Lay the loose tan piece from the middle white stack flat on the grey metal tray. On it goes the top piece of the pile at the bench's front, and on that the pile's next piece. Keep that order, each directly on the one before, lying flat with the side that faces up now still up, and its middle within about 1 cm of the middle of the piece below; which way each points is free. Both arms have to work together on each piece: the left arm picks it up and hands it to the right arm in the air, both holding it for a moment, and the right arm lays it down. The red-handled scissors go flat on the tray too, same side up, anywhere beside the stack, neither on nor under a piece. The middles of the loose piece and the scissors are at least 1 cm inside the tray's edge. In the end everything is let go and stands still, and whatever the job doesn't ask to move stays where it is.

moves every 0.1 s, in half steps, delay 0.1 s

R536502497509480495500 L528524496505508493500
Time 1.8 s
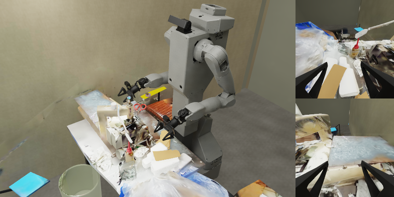C534 R445790672421534450446499584089e582781755 L515793569423536447443501582089e645781662

R571504494518460492500 L552544493509518489500
R590508497523452490500 L582566484512524481496
R571512505522462494500 L559548487506514485500
R586510500525454491500 L554548494508516486500
R614510495529440486500 L559556498512522486500
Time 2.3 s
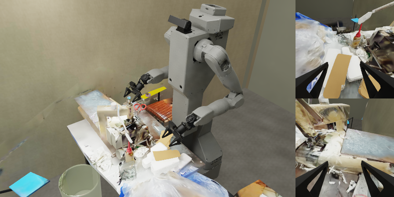C534 R461792670441547434424494564089e577775774 L527803566421547461455499589086e657777653

R639510494535426484500e393434647 L580570489515528480500
R645510498538420485500e363428645 L592574475507522477495
R664516500542412482500e337422637 L572560488509522482495
R662514501542412482500e325426617 L546540497509516489500
R657512506542414482500e316430598 L533528498506512491500
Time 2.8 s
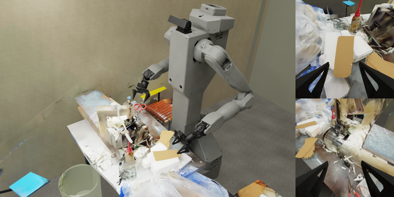C534 R482793667473562426405494530089e563767793 L544817564423561482473494596081e670770641

R637512508538424485500e331438576 L517514496502506496500
R612506511532436489500e346448556 L507504499
R576504514525454493500e385460538
R540504514516472498500e424472523 L497496501
R503500508506490502500 L497496501
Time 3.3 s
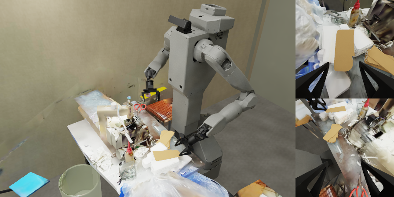C534 R504794667507575434400502491089e542759803 L547821564424563486476492597081e673768638

R488500502 L497496501
R495502502
R495502502
R495502502
R496502500
hold
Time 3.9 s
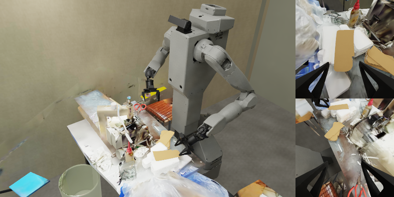C534 R504794668507576436401501489089e538758804 L547821564424563486476492597081e673768638

hold
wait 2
L496514498
L494526500501500498500
L494534498
L492530499502500496500
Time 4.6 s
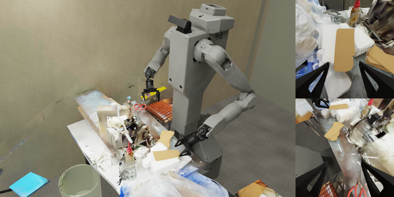C534 R504795668507576436401501489089e538758804 L547823564424564487476492597081e672768638

L493522495
L493518495
L495512496501498498467
L497506497501498498468
L499502497500500500481
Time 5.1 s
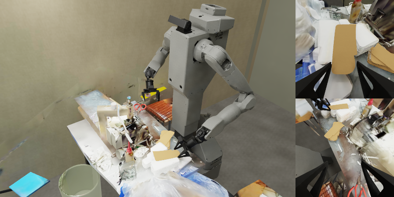C534 R504795668507576436401501489089e538758804 L546827564425565487476491597061e671770637

L498502499500500500495
L500502500501500498494
L500502500501500498494
L498500499500500500504
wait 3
L500462500
L500422500
L495392513499510502500
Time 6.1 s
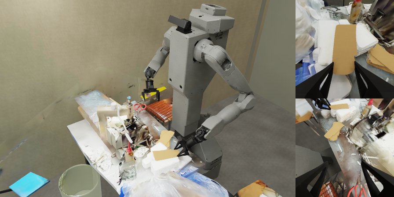C534 R504795668507576436401501489089e538758804 L545824564425565488476491597054e671769635

L494392526498520504500
L484426567500542504500
L475456593500560506500
L471476609497572507500
L470478611496576509500
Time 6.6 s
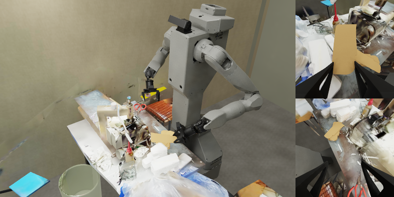C534 R504795668507576436401501489089e538758804 L541805578422561511506489599054e677763624

L463478612496578509500
L456476607495576511500
L467482560495550507500
L464490541497534507500
L466498536498526506500e456520465
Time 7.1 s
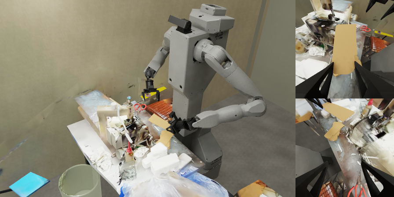C534 R504795668507576436401501489089e538758804 L533802602435557551557492582054e673759600

L463504560500532504500
L461494549500530506500
L452494543497530507500
L454498544497528507500
L451500551499530508500
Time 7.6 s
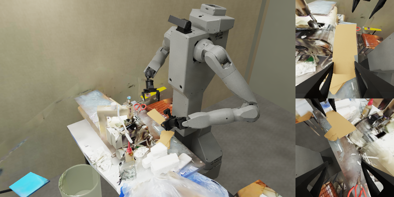C534 R504795668507576436401501489089e538758804 L526804616450556566577494564054e660764593

L453498552501530507500
L450498555499530508500
L455496542499526508500
L452496550500528506500
L459498542500524506500
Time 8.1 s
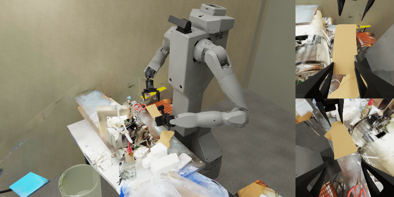C534 R504795668507576436401501489089e538758804 L517806629467554577591497542054e643771590

L452496550499528508500
L451496558501532507500
L456500551500526506500
L459492537501518507500
L480492518500510504500
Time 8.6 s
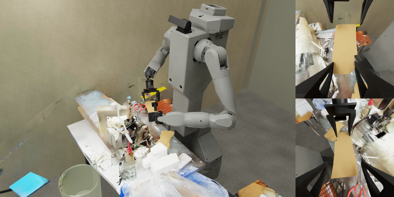C534 R504795668507576436401501489089e538758804 L508806643483552583598500519054e626777590

L493502501
hold
hold
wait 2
R497512497
R496524494
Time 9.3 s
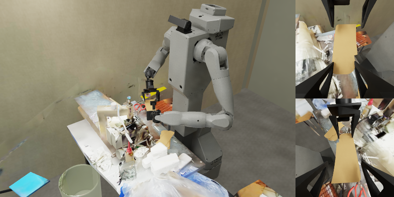C534 R504795668507576436401501489089e538758804 L506806644485552584599501517054e622778591

R497530492
R496526490500498500500
R495520491
R492514493
R497506497500500500473
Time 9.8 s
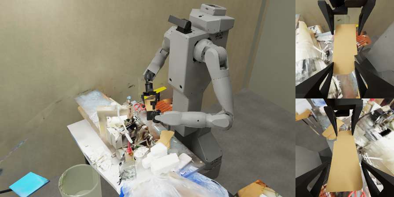C534 R503801667508577436401501488089e537759803 L506806644485552584599501516054e622778591

R502502496501500498473
R501500498500500500485
R499498497500500500494
R501498498500500500494
R501498498500500500494
R499500497500500500504
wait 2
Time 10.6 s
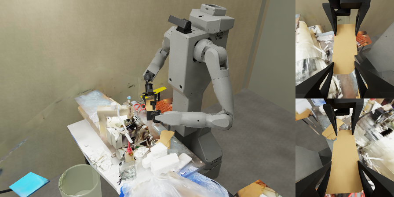C534 R503802666508577437401501488068e537760802 L506806644485552584599502517054e622778591

hold
hold
L500500500500500500532
L500500500500500500532
L498500499500498500522
hold
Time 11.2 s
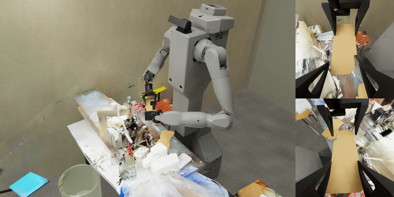C534 R503802666508577437401501488068e537760802 L506806644485552584599501516083e622778591

hold
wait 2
R488480530496510500500 L505498467
R475460557493520501500 L512498434498502499500
R444456579491526501500e568450551 L525506407484510502500
R420464586494530500500e563456543 L538522397466518504500
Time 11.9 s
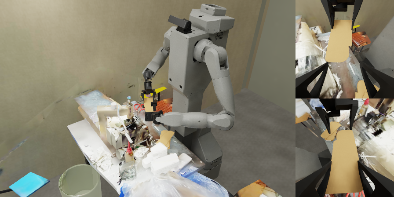C534 R498797670504574433400500494068e540758805 L508806638486553584599502515085e623776588

R387478571494526500500e525480519 L539524404451528508500
R374496550496518500500 L542522413444536510500
R368508528494514498500 L537526424442540509500e494440420
R349498525494514504500 L529528428442538509500e491442427
R349498525494514504500 L517532427437540511500
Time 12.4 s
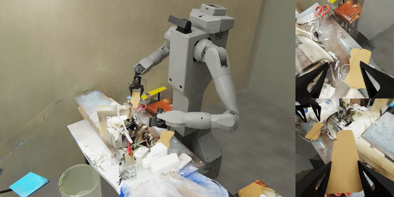C534 R470795684492572431401501513068e542755807 L518814618502583556599508486085e624766573

R354500525495512502500 L503530428439538512500
R351500526497514503500 L497534443444536510500
R349496525497514503500 L498540458447536509500e477484478
R349492525495512502500 L497542471460528508500e481486484
R349494527495512502500 L495540474472520506500
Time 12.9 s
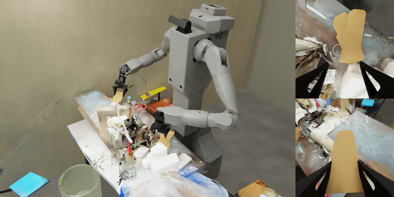C534 R436797690483569429403501525068e527760800 L521825604505600508588499452085e621760565

R349498527496514505500 L487530478485508505500
R353502527495512502500 L494532489
R369510525495510502500 L500520500
R376516529497510503500 L499508502
R399516526497508501500
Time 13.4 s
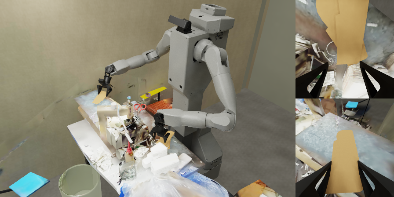C534 R402800697475566429406501534068e510762791 L520832599503600498585496448085e619760565

R417516523 Le493490491
R440510515499502502500 Le492490488
R454504512
R476496505 L493494495
R492498503
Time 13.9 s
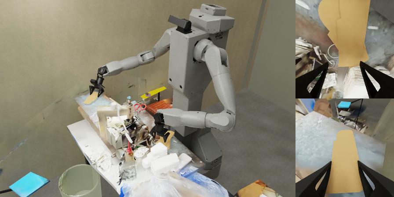C534 R387804701472565429407501538068e501762785 L520832601503600499585497447085e618760564

R497496501 L503502503
hold
hold
hold
hold
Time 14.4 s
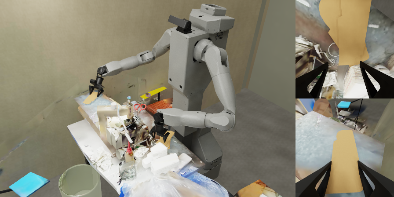C534 R386804701472565429407501537068e500762785 L519832601503600498585497447085e618759564

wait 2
R500508500 L502512501
R500516500 L504522502
R499518502 L506524502
R499516502 L504520500
R500508500497500501517 L504516502
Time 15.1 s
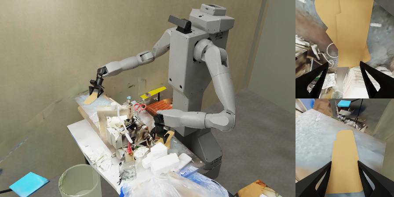C534 R386806702472565430407500537068e500762784 L520835600502600498585497448085e618759564

R501504498497500501517 L504514502
R503504499498502499513 L503508503
L502506505
R503504499 L502504505
L503504503
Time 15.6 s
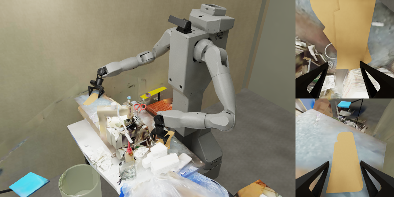C534 R386806701472564429407500537084e500762784 L520836600503600498585497448085e618760564

L503502503
L503502503
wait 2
R500486500 L500494500
R500472500 L500486500
R498464499 L507484492
R498468504 L516484487
R498476506 L516492487
R498482506 L516498483
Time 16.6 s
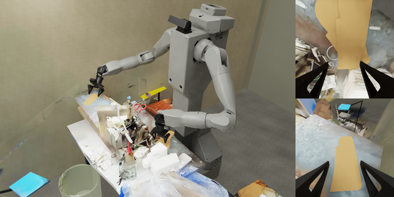C534 R386801700472564428407500537084e500762784 L521834601503600499585497447085e619759564

R498490504 L506500490
R500494504 L500500494
R500496504 L498502495
R500496504 L497506497
R498496504 L497506497
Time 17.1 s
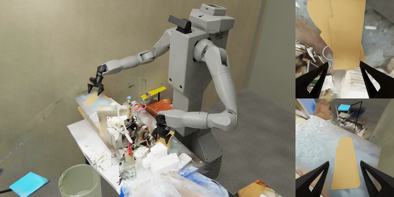C534 R386799701471564428407500537084e500761785 L523835600503600499585497447085e621758563

R498496504 L498506495
R498498504 L498502495
L498500495
L498498495
L498498495
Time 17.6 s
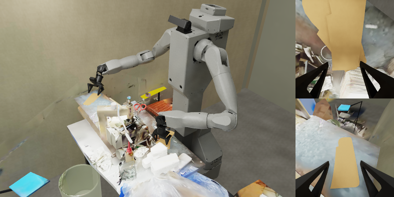C534 R385799701471564429407500537084e500761785 L523836599503600498585496447085e621758564

hold
hold
L498500499
L498502499
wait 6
L500500500500502500481
L500500500500502500481
L500500500500500500490
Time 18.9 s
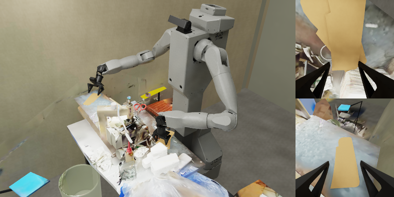C534 R386799701472564429407500537084e500761786 L523836599503600498585496447074e621758564

L500500500500500500495
L500500500500500500495
L500500500500500500495
L500500500500500500505
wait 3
R538494492502496501500 L500476500
R578486484504492500500 L500452500
R613488477504488500494 L498434510502496501500
R588498484503490497494 L494454500499494502500
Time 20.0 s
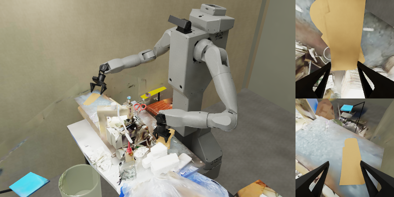C534 R394796699474565428406499534083e504760789 L523832601503600499584497446071e621758563

R596500483503490497500 L493456506502492501500
R567498488503494499500 L500474506501494498500
R591488479501490503500 L495464522504488500500
R567502490504494500500 L498476516502488501500e489490489
R603502481505490498500 L492464525504484500500e483490489
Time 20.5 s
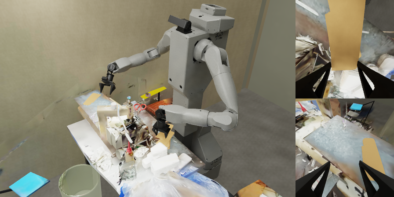C534 R414794695479567428404499527078e514759797 L522823602503600500589497454071e620757562

R628504476505488498500 L487458538505476498500
R659496465503482499500 L480454550507466499500
R664506469505482498500 L472460564511464500500
R658506471507484499500 L474466580513466499500e458518513
R657500471505486498500 L475474578512468498500e453514509
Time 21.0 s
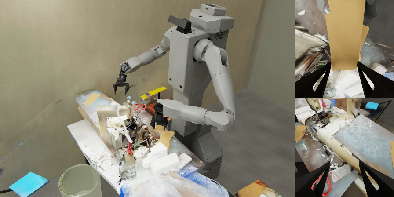C534 R446793689488570430401498515078e528756805 L519814612504600507598498478071e615759563

R657498469505484498500 L470474570509470499500
R655500468505484498500 L456472560508470501500
R654498467505484498500 L458476567509472499500
R637498461505484498500 L467482564507478499500e446508511
R621500452504484500500 L470486553507482499500e450498501
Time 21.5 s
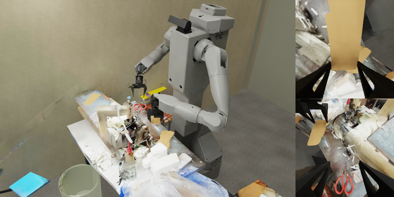C534 R484793681499574432400500501078e540752810 L512809629502599515600497505071e605763568

R586502447504486502500 L475484531504488500500
R557500443503488503500 L473486513501488503500
R532496453501490503500e460524475 L489496511500494500500
R517496464501494503500e465518479 L497498507
R501496481 Le491490490
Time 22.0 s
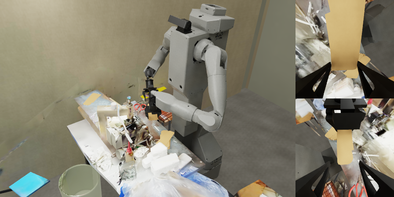C534 R504795670508576436401502490078e538756807 L508808635501598518599496513071e599764569

R497496490 Le492488488
R497498497 L497498497
L495498496
hold
R496498498
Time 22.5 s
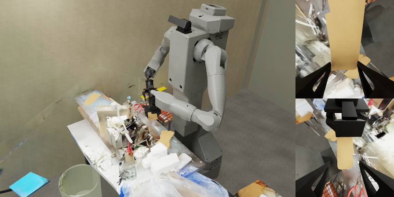C534 R504794668508576436401501489078e535757805 L507807636501598518599496513071e597763568

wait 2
R500514496
R499528493499498502500
R499536493
R495532491
R495522491
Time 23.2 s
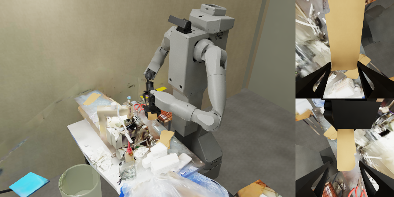C534 R504799668508577436401500489078e535757805 L507807636501598518599496513071e597763568

R499518493499500502500
R497510497499500502469
R499504497500500500469
R499500497500500500482
R501498498500500500494
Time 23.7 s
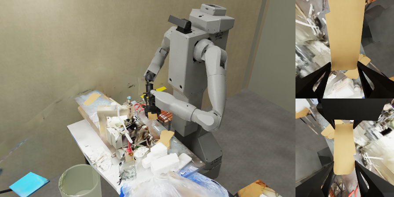C534 R503802667506577436401499489054e535758804 L507807636501598518599496513071e597763568

R501498498498500499494
R501500498498500499494
R501500498500500500504
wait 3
L502500501500500500516
L502498501500500500516
L500500500500500500511
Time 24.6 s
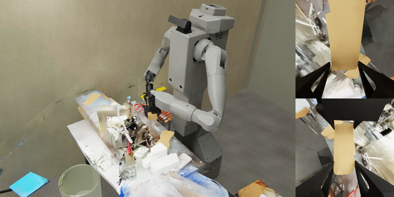C534 R503802667506577436401499489054e536758804 L507807636501598518599496514080e597763568

hold
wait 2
R486480529496508498500 L506500464
R475462557494518500500 L514500428500504500500
R444458581493526501500e564444554 L534512400493520501500
R421468593494530500500e567446549 L556530393487534499500
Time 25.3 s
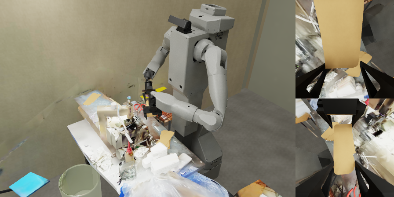C534 R500797670503574433400499494054e539756807 L507806629500598519600498510085e601760565

R384478584494528500500e536466530 L566550406485550500500e556438443
R367492571494522500500e506486511 L561556415484558502500e547438448
R363510557498518499500 L543562410481560503500
R364508542497514501500 L519566404483556506500
R361502539495514502500 L514572424486544503500
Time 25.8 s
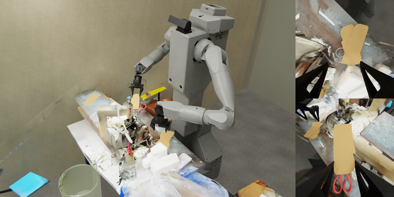C534 R472795687490571431401500514054e542751811 L521820608503600505593499464085e613749554

R353500542497514503500 L515572446489532500500
R356502541497514501500 L508556471496516500500
R354498540497514503500 L504546491
R352494541494514504500 L500524500
R353496542495514502500 L500510506
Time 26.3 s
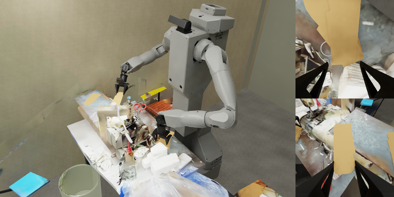C534 R438796697482569430403500525054e530755806 L523834596503600498585497448085e615747553

R353500542497514503500 L500502504
R354504540497512503500
R369512535497510503500
R381518534497510501500
R403518527497508501500
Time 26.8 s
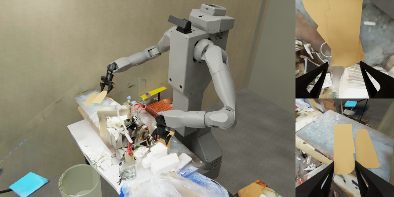C534 R405799706474566430406500535054e514757799 L523834597503600498585497448085e615748553

R417518523
R439510516
R454506514499504502500
R475500509
R490500503
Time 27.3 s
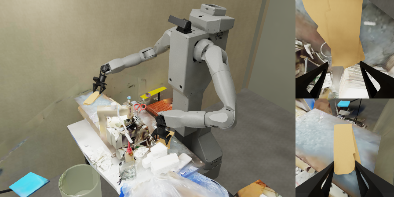C534 R390803710471565429408501539054e505757793 L523835597503600498585497447085e615748554

hold
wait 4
R501508503 L501506503
R498516504 L501514507498502499500
R498518504 L501516509
R498516504 L500514504
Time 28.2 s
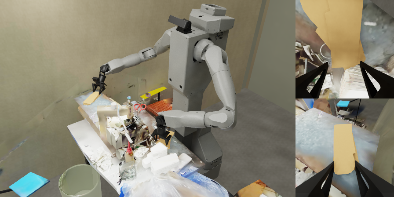C534 R389805711471565430408500539054e504757793 L523836598503600497584496446085e615748554

R498506499499500502521 L498506499
R501502498499500502521 L498502495
R503502499500500500515
hold
hold
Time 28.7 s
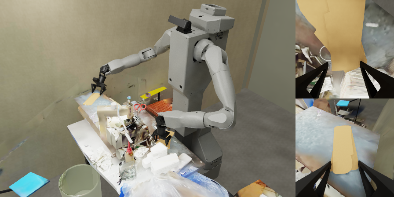C534 R389806711470564430408499539073e504758793 L523837598503600498584496446085e614749554

hold
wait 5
L500500500500500500480
L500500500500500500480
L500500500500500500489
L499500502500500500495
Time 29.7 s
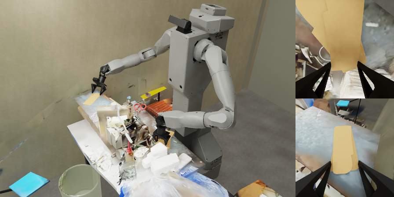C534 R389806711470564430408499539073e504758793 L523837598503600497584496446071e614749554

L500500500500500500495
L500500500500500500495
L500500500500500500505
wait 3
R510474497 L500476500
R523448496 L500452500
R559446487502494501500 L500434511503496499500
R560474490503492499500 L493452501
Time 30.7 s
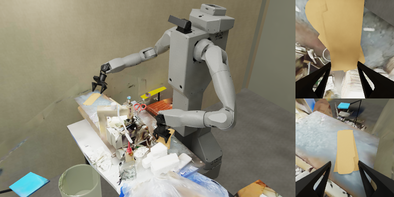C534 R392799709470564429408499538073e506757794 L524833601504600499584496446071e614748554

R583490486503490497500 L492454503500492500500
R561496494503494497500 L498472504500494500500
R587492481503490499505 L497464523504488500500
R561498488503494499505 L498476514503488499500
R592492475503490499500 L495464522503484499500
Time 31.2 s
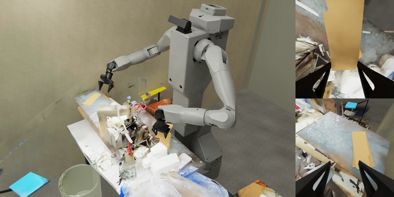C534 R409795706475566429405498532076e515755802 L522824603503600501588498452071e613747553

R615500471505488498500 L491460539505474498500
R647496456505482498500 L485454559510468497500
R649504457506484496500 L477460568510466497500
R644502459506486496500 L480468576510466497500
R645500457506484496500 L475474576510468497500
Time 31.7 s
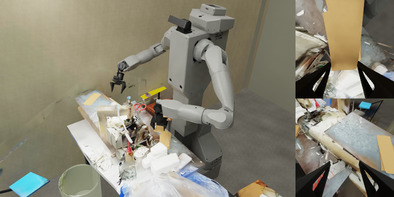C534 R438793697483568429402498521077e527752808 L518815611504600506597497476071e610749555

R645500455506482496500 L474474576510470497500
R643498457505484498500 L468478573510472497500e449518518
R640496458505484498500 L466480573510474497500e446516517
R641496456505484498500 L468480558507478499500
R639496455505484498500 L467482545504480500500
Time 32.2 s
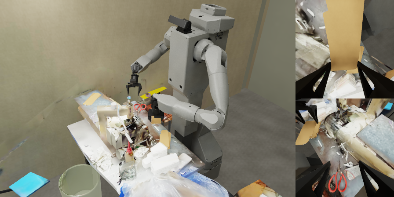C534 R472793686494572431400498507077e537750812 L512810629504599515600496502071e600755560

R622498450505484498500 L478488534503486499500
R604500445505484498500 L487492527503490499500
R574502446504486500500 L493494517503494499500
R546498445503486503500 L497496507
R525498459503490503500 Le492492493
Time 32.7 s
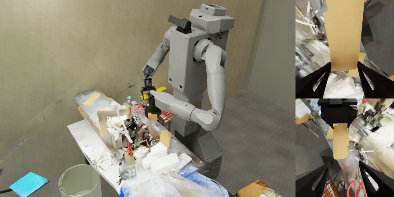C534 R501794673506575434400502494077e538752810 L507808635502599517599496511071e595758563

R517498468503494503500 Le493490491
R503498486
R502498494
hold
hold
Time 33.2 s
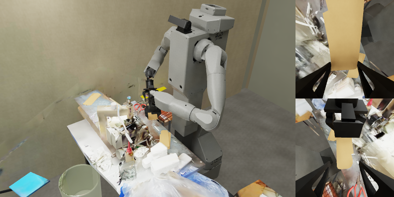C534 R504794668506576436401500490077e534756806 L507808635502598518599495511071e594758563

hold
hold
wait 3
R500514496500498500500
R497528492
R497538490
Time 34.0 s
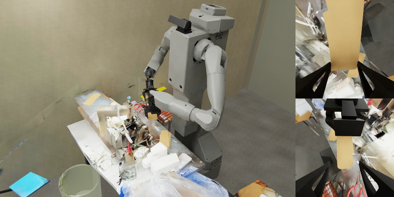C534 R504795668507577436401500489077e533756806 L507807635502598518599496512071e594757563

R496532490499498502500
R497524490
R499518493
R498510495500498500470
R502504496500498500470
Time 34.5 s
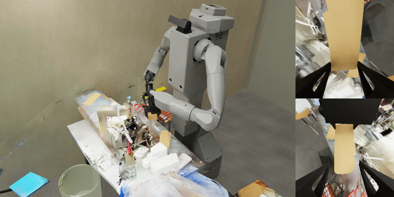C534 R503802667508577437401500488072e533757804 L507807635502598518599496512071e594757563

R499500497499500502482
R501500498499500502494
R503500499500500500494
R501500498500500500494
R500500500500500500504
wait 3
L501502498500500500515
L500502500500500500515
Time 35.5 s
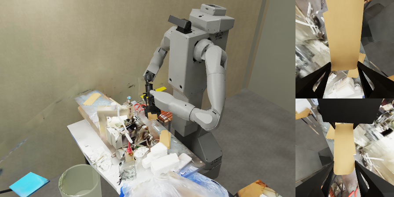C534 R503802666508577437401500488054e533758804 L507807635502598518599496512073e594757563

L500500500500500500511
hold
hold
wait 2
R489480528496510500500 L502500473
R476462555493518501500 L507498445
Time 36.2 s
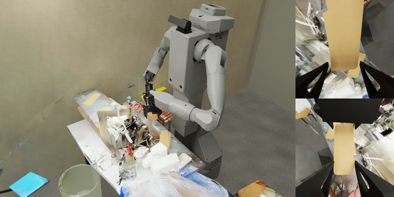C534 R502802666507577436401500488054e533757805 L507807635502598518599495511085e594757562

R446456580493526501500e563442558 L510494418
R419464594494530500500e562440555 L516492403
R378476587493528501500e535458536 L517490405
R366488575494524500500e510480517 L512488408
R360506562498518499500 L510488418
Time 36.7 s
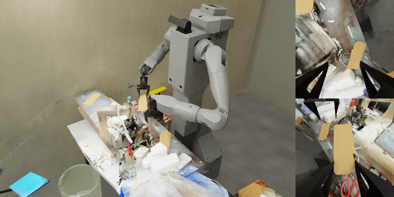C534 R484793681494572431400498507054e541749812 L509805618502598518599496511085e603751556

R371508542496514498500 L508488428e528458468
R361500539496514500500 L507488447e518464473
R352498539497514503500 L501488455
R357498539495514502500 L500494474
R354496540495514502500 L500498489
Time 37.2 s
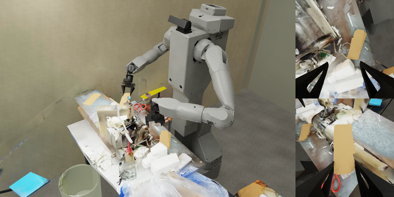C534 R452795693486570430402500520054e533751810 L511802604503598517599495512085e608744550

R354496540495514502500 L499500497
R352494539497514503500
R352496539497514503500 Le495486491
R354500540497512503500 Le496484490
R371512536497510503500 L497496497
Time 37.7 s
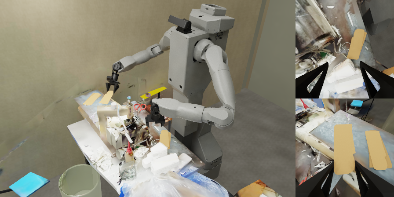C534 R418797703477567430405501531054e519754804 L511803604503598518599495511085e609743550

R381516532497510503500 L495494496
R403516526497508501500
R418514521497506501500 L504502502
R438506516
R452502511
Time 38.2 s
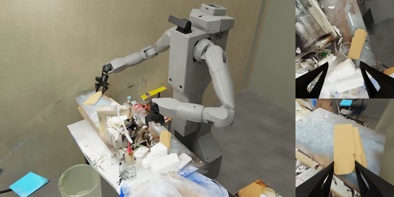C534 R395803709472566430407501537054e507755797 L510802603502598518599496511085e608742549

R474500507
R488496504 Le498490495
R495496502 Le498490495
R497498501
R499498502
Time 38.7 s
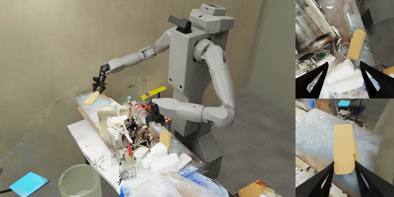C534 R391803710472565430407501538054e503756794 L511803604503598518599495511085e608741548

hold
hold
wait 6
R499508502
R499516502497500501500
R499518502
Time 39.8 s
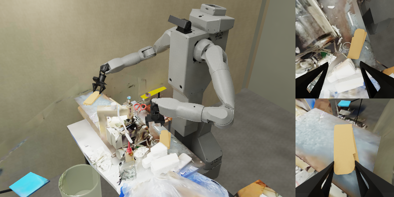C534 R390803710472565429407500537054e503755795 L511802603502598518599496512085e607740548

R500516500
R501510498500500500521
R499504497500500500521
R501502498500500500515
hold
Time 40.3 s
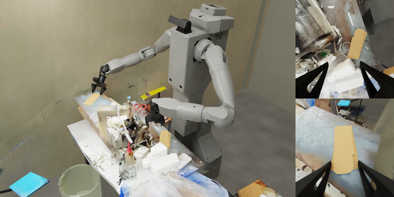C534 R390805711471565429407500537073e504756794 L511802603502598518599496512085e607740548

hold
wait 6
R525476508
R546454514
R542464513
R561496503503498497500
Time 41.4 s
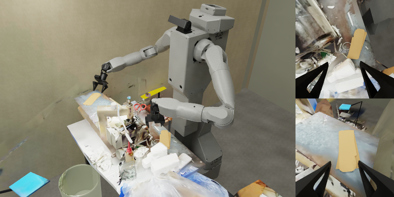C534 R394799711471563428407499537073e507755797 L511802603502598518599496512085e607740548

R564506496504498495500
R590496487503496497500
R573502495
R596504487503498497488
R575508490503498497488
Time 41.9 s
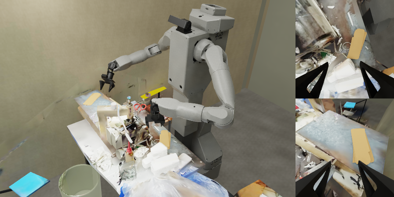C534 R410797710473566430406499535071e517753804 L511802603502598518599496512085e607740548

R600506482503496497493
R570508492
R601502480503498497500
R570506492
R603500481503496497500
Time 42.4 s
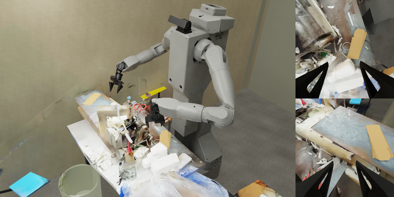C534 R430798706475568431406499534060e531753808 L511802603502598518599496512085e607740548

R626508482506496496500
R657500469506494496500
R661520477507496494500e611492508
R651526484506496496500e611492502
R620558501504498495500
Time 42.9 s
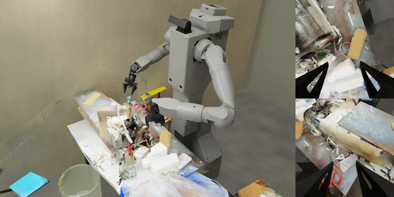C534 R460799700478572434405498530060e549750812 L511802603502598518599496512085e607740548

R598592518507498494500
R567616536508498497500
R553618541506498496500e552500489
R538604539e546510482
R536588530503502497500
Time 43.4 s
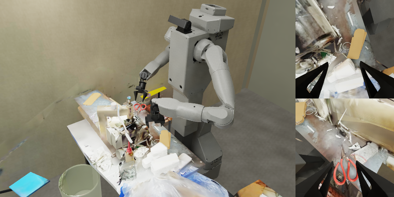C534 R480822706481575437404499528060e565748811 L511802603502598518599496512085e607740548

R525560519
R515544517503498499500
R504522510
R500506506e510506491
Re512506492
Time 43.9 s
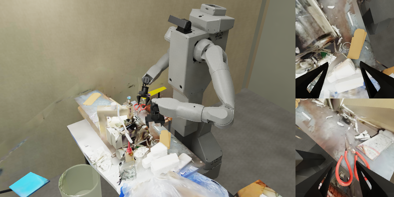C534 R485834710483577438404501527060e570749809 L511802603502598518599496512085e607740548

hold
hold
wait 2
R498514495
R495528491
R496534490
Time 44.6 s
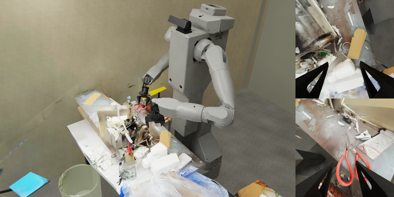C534 R486835709483577438404501527060e571750808 L511802603502598518599496512085e607740548

R494530489
R495524491e507522477
R497520492e511520479
R499510493500502500476
R499504497500502500476
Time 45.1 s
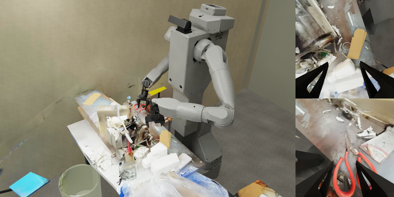C534 R485841708483577438404500528057e571755804 L511802603502598518599496512085e607740548

R501502498500500500484
R501502498500500500484
R501500498500500500484
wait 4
R497462497
R494422493
R486376488
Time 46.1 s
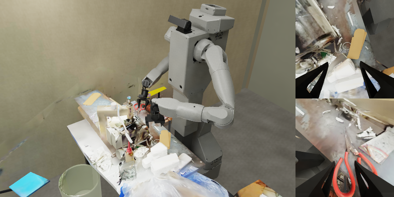C534 R484838707483577439404501528053e571755804 L511802603502598518599496512085e607740548

R484362487
R474360479499494502490e484492513
R466362467499492502490e467508502
R443384453499494502490
R424400443497494503490
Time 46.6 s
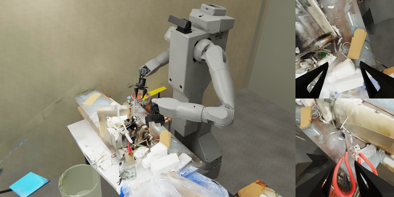C534 R479808702485578439404502526053e567752807 L511802603502598518599496512085e607740548

R399440431498494506490
R378472423500496506490
R367494412499496502490e339560435
R349494400500494500490e319556420
R322490387499494502490e298552403
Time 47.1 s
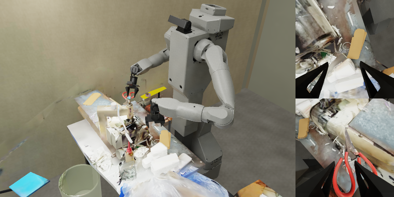C534 R462800690486577438403502523053e546762801 L511802603502598518599496512085e607740548

R300488371498494504490e281544385
R287492364498494504490e274538371
R279498354499494502490e271532357
R283506358e285526354
R290514363e298520353
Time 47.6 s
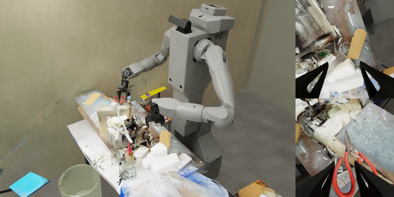C534 R446802678488577437402502521053e527768791 L511802603502598518599496512085e607740548

R315522382e328514370
R340526399e356510387
R367518418e382504409
R394510437e410500429
R422500458e436498450
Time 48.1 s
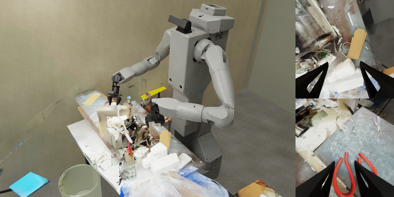C534 R429806666489577437402502520053e511771779 L511802603502598518599496512085e607740548

R453498479e464498472
R481494494
hold
hold
hold
R501498503500500500514
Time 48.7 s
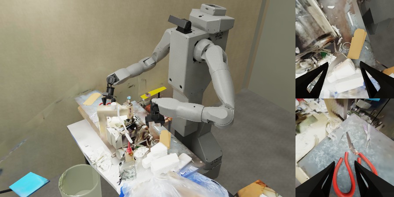C534 R420806661487577437402500520053e503771773 L511802603502598518599496512085e607740548

R502498501500500500515
R502498501500500500513
hold
hold
hold
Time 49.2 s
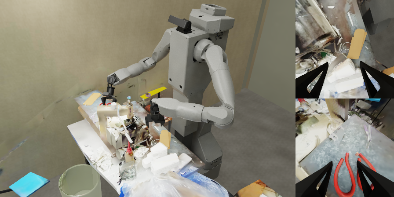C534 R421805661488577437402500519066e503771773 L511802603502598518599496512085e607740548

hold
R499474502
R498446504
R498436525495514502500
R495444550491526505500
R507466568490534504500
R529492566489534500500
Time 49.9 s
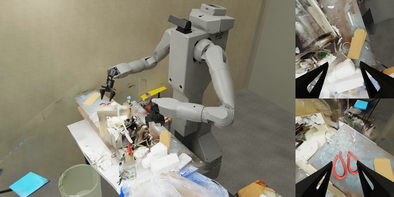C534 R417791669476573436405497532066e508771776 L511802603502598518599496512085e607740548

R532494560489534500500
R522490557489532500500e594526502
R516494541491524501500e566514503
R510492530493516501500
R505496515497508501500
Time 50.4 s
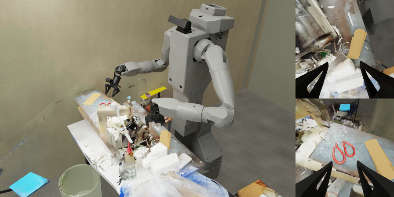C534 R421789682459568438416500555066e528777778 L511802603502598518599496512085e607740548

R502498505
hold
hold
hold
hold
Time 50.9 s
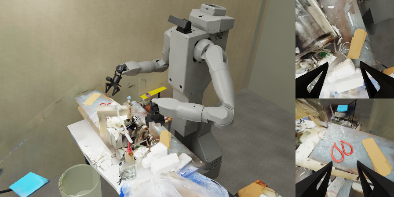C534 R421788684457567439418499557066e531777778 L511802603502598518599496512085e607740548

hold
hold
hold
hold
hold
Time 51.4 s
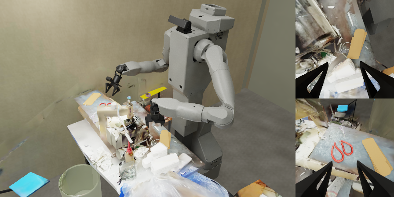C534 R421788684457567439418500557066e531777778 L511802603502598518599496512085e607740548

hold
hold
hold
hold
hold
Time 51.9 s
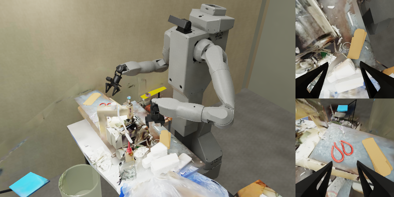C534 R421788684457567439418500557066e531777778 L511802603502598518599496512085e607740548

done
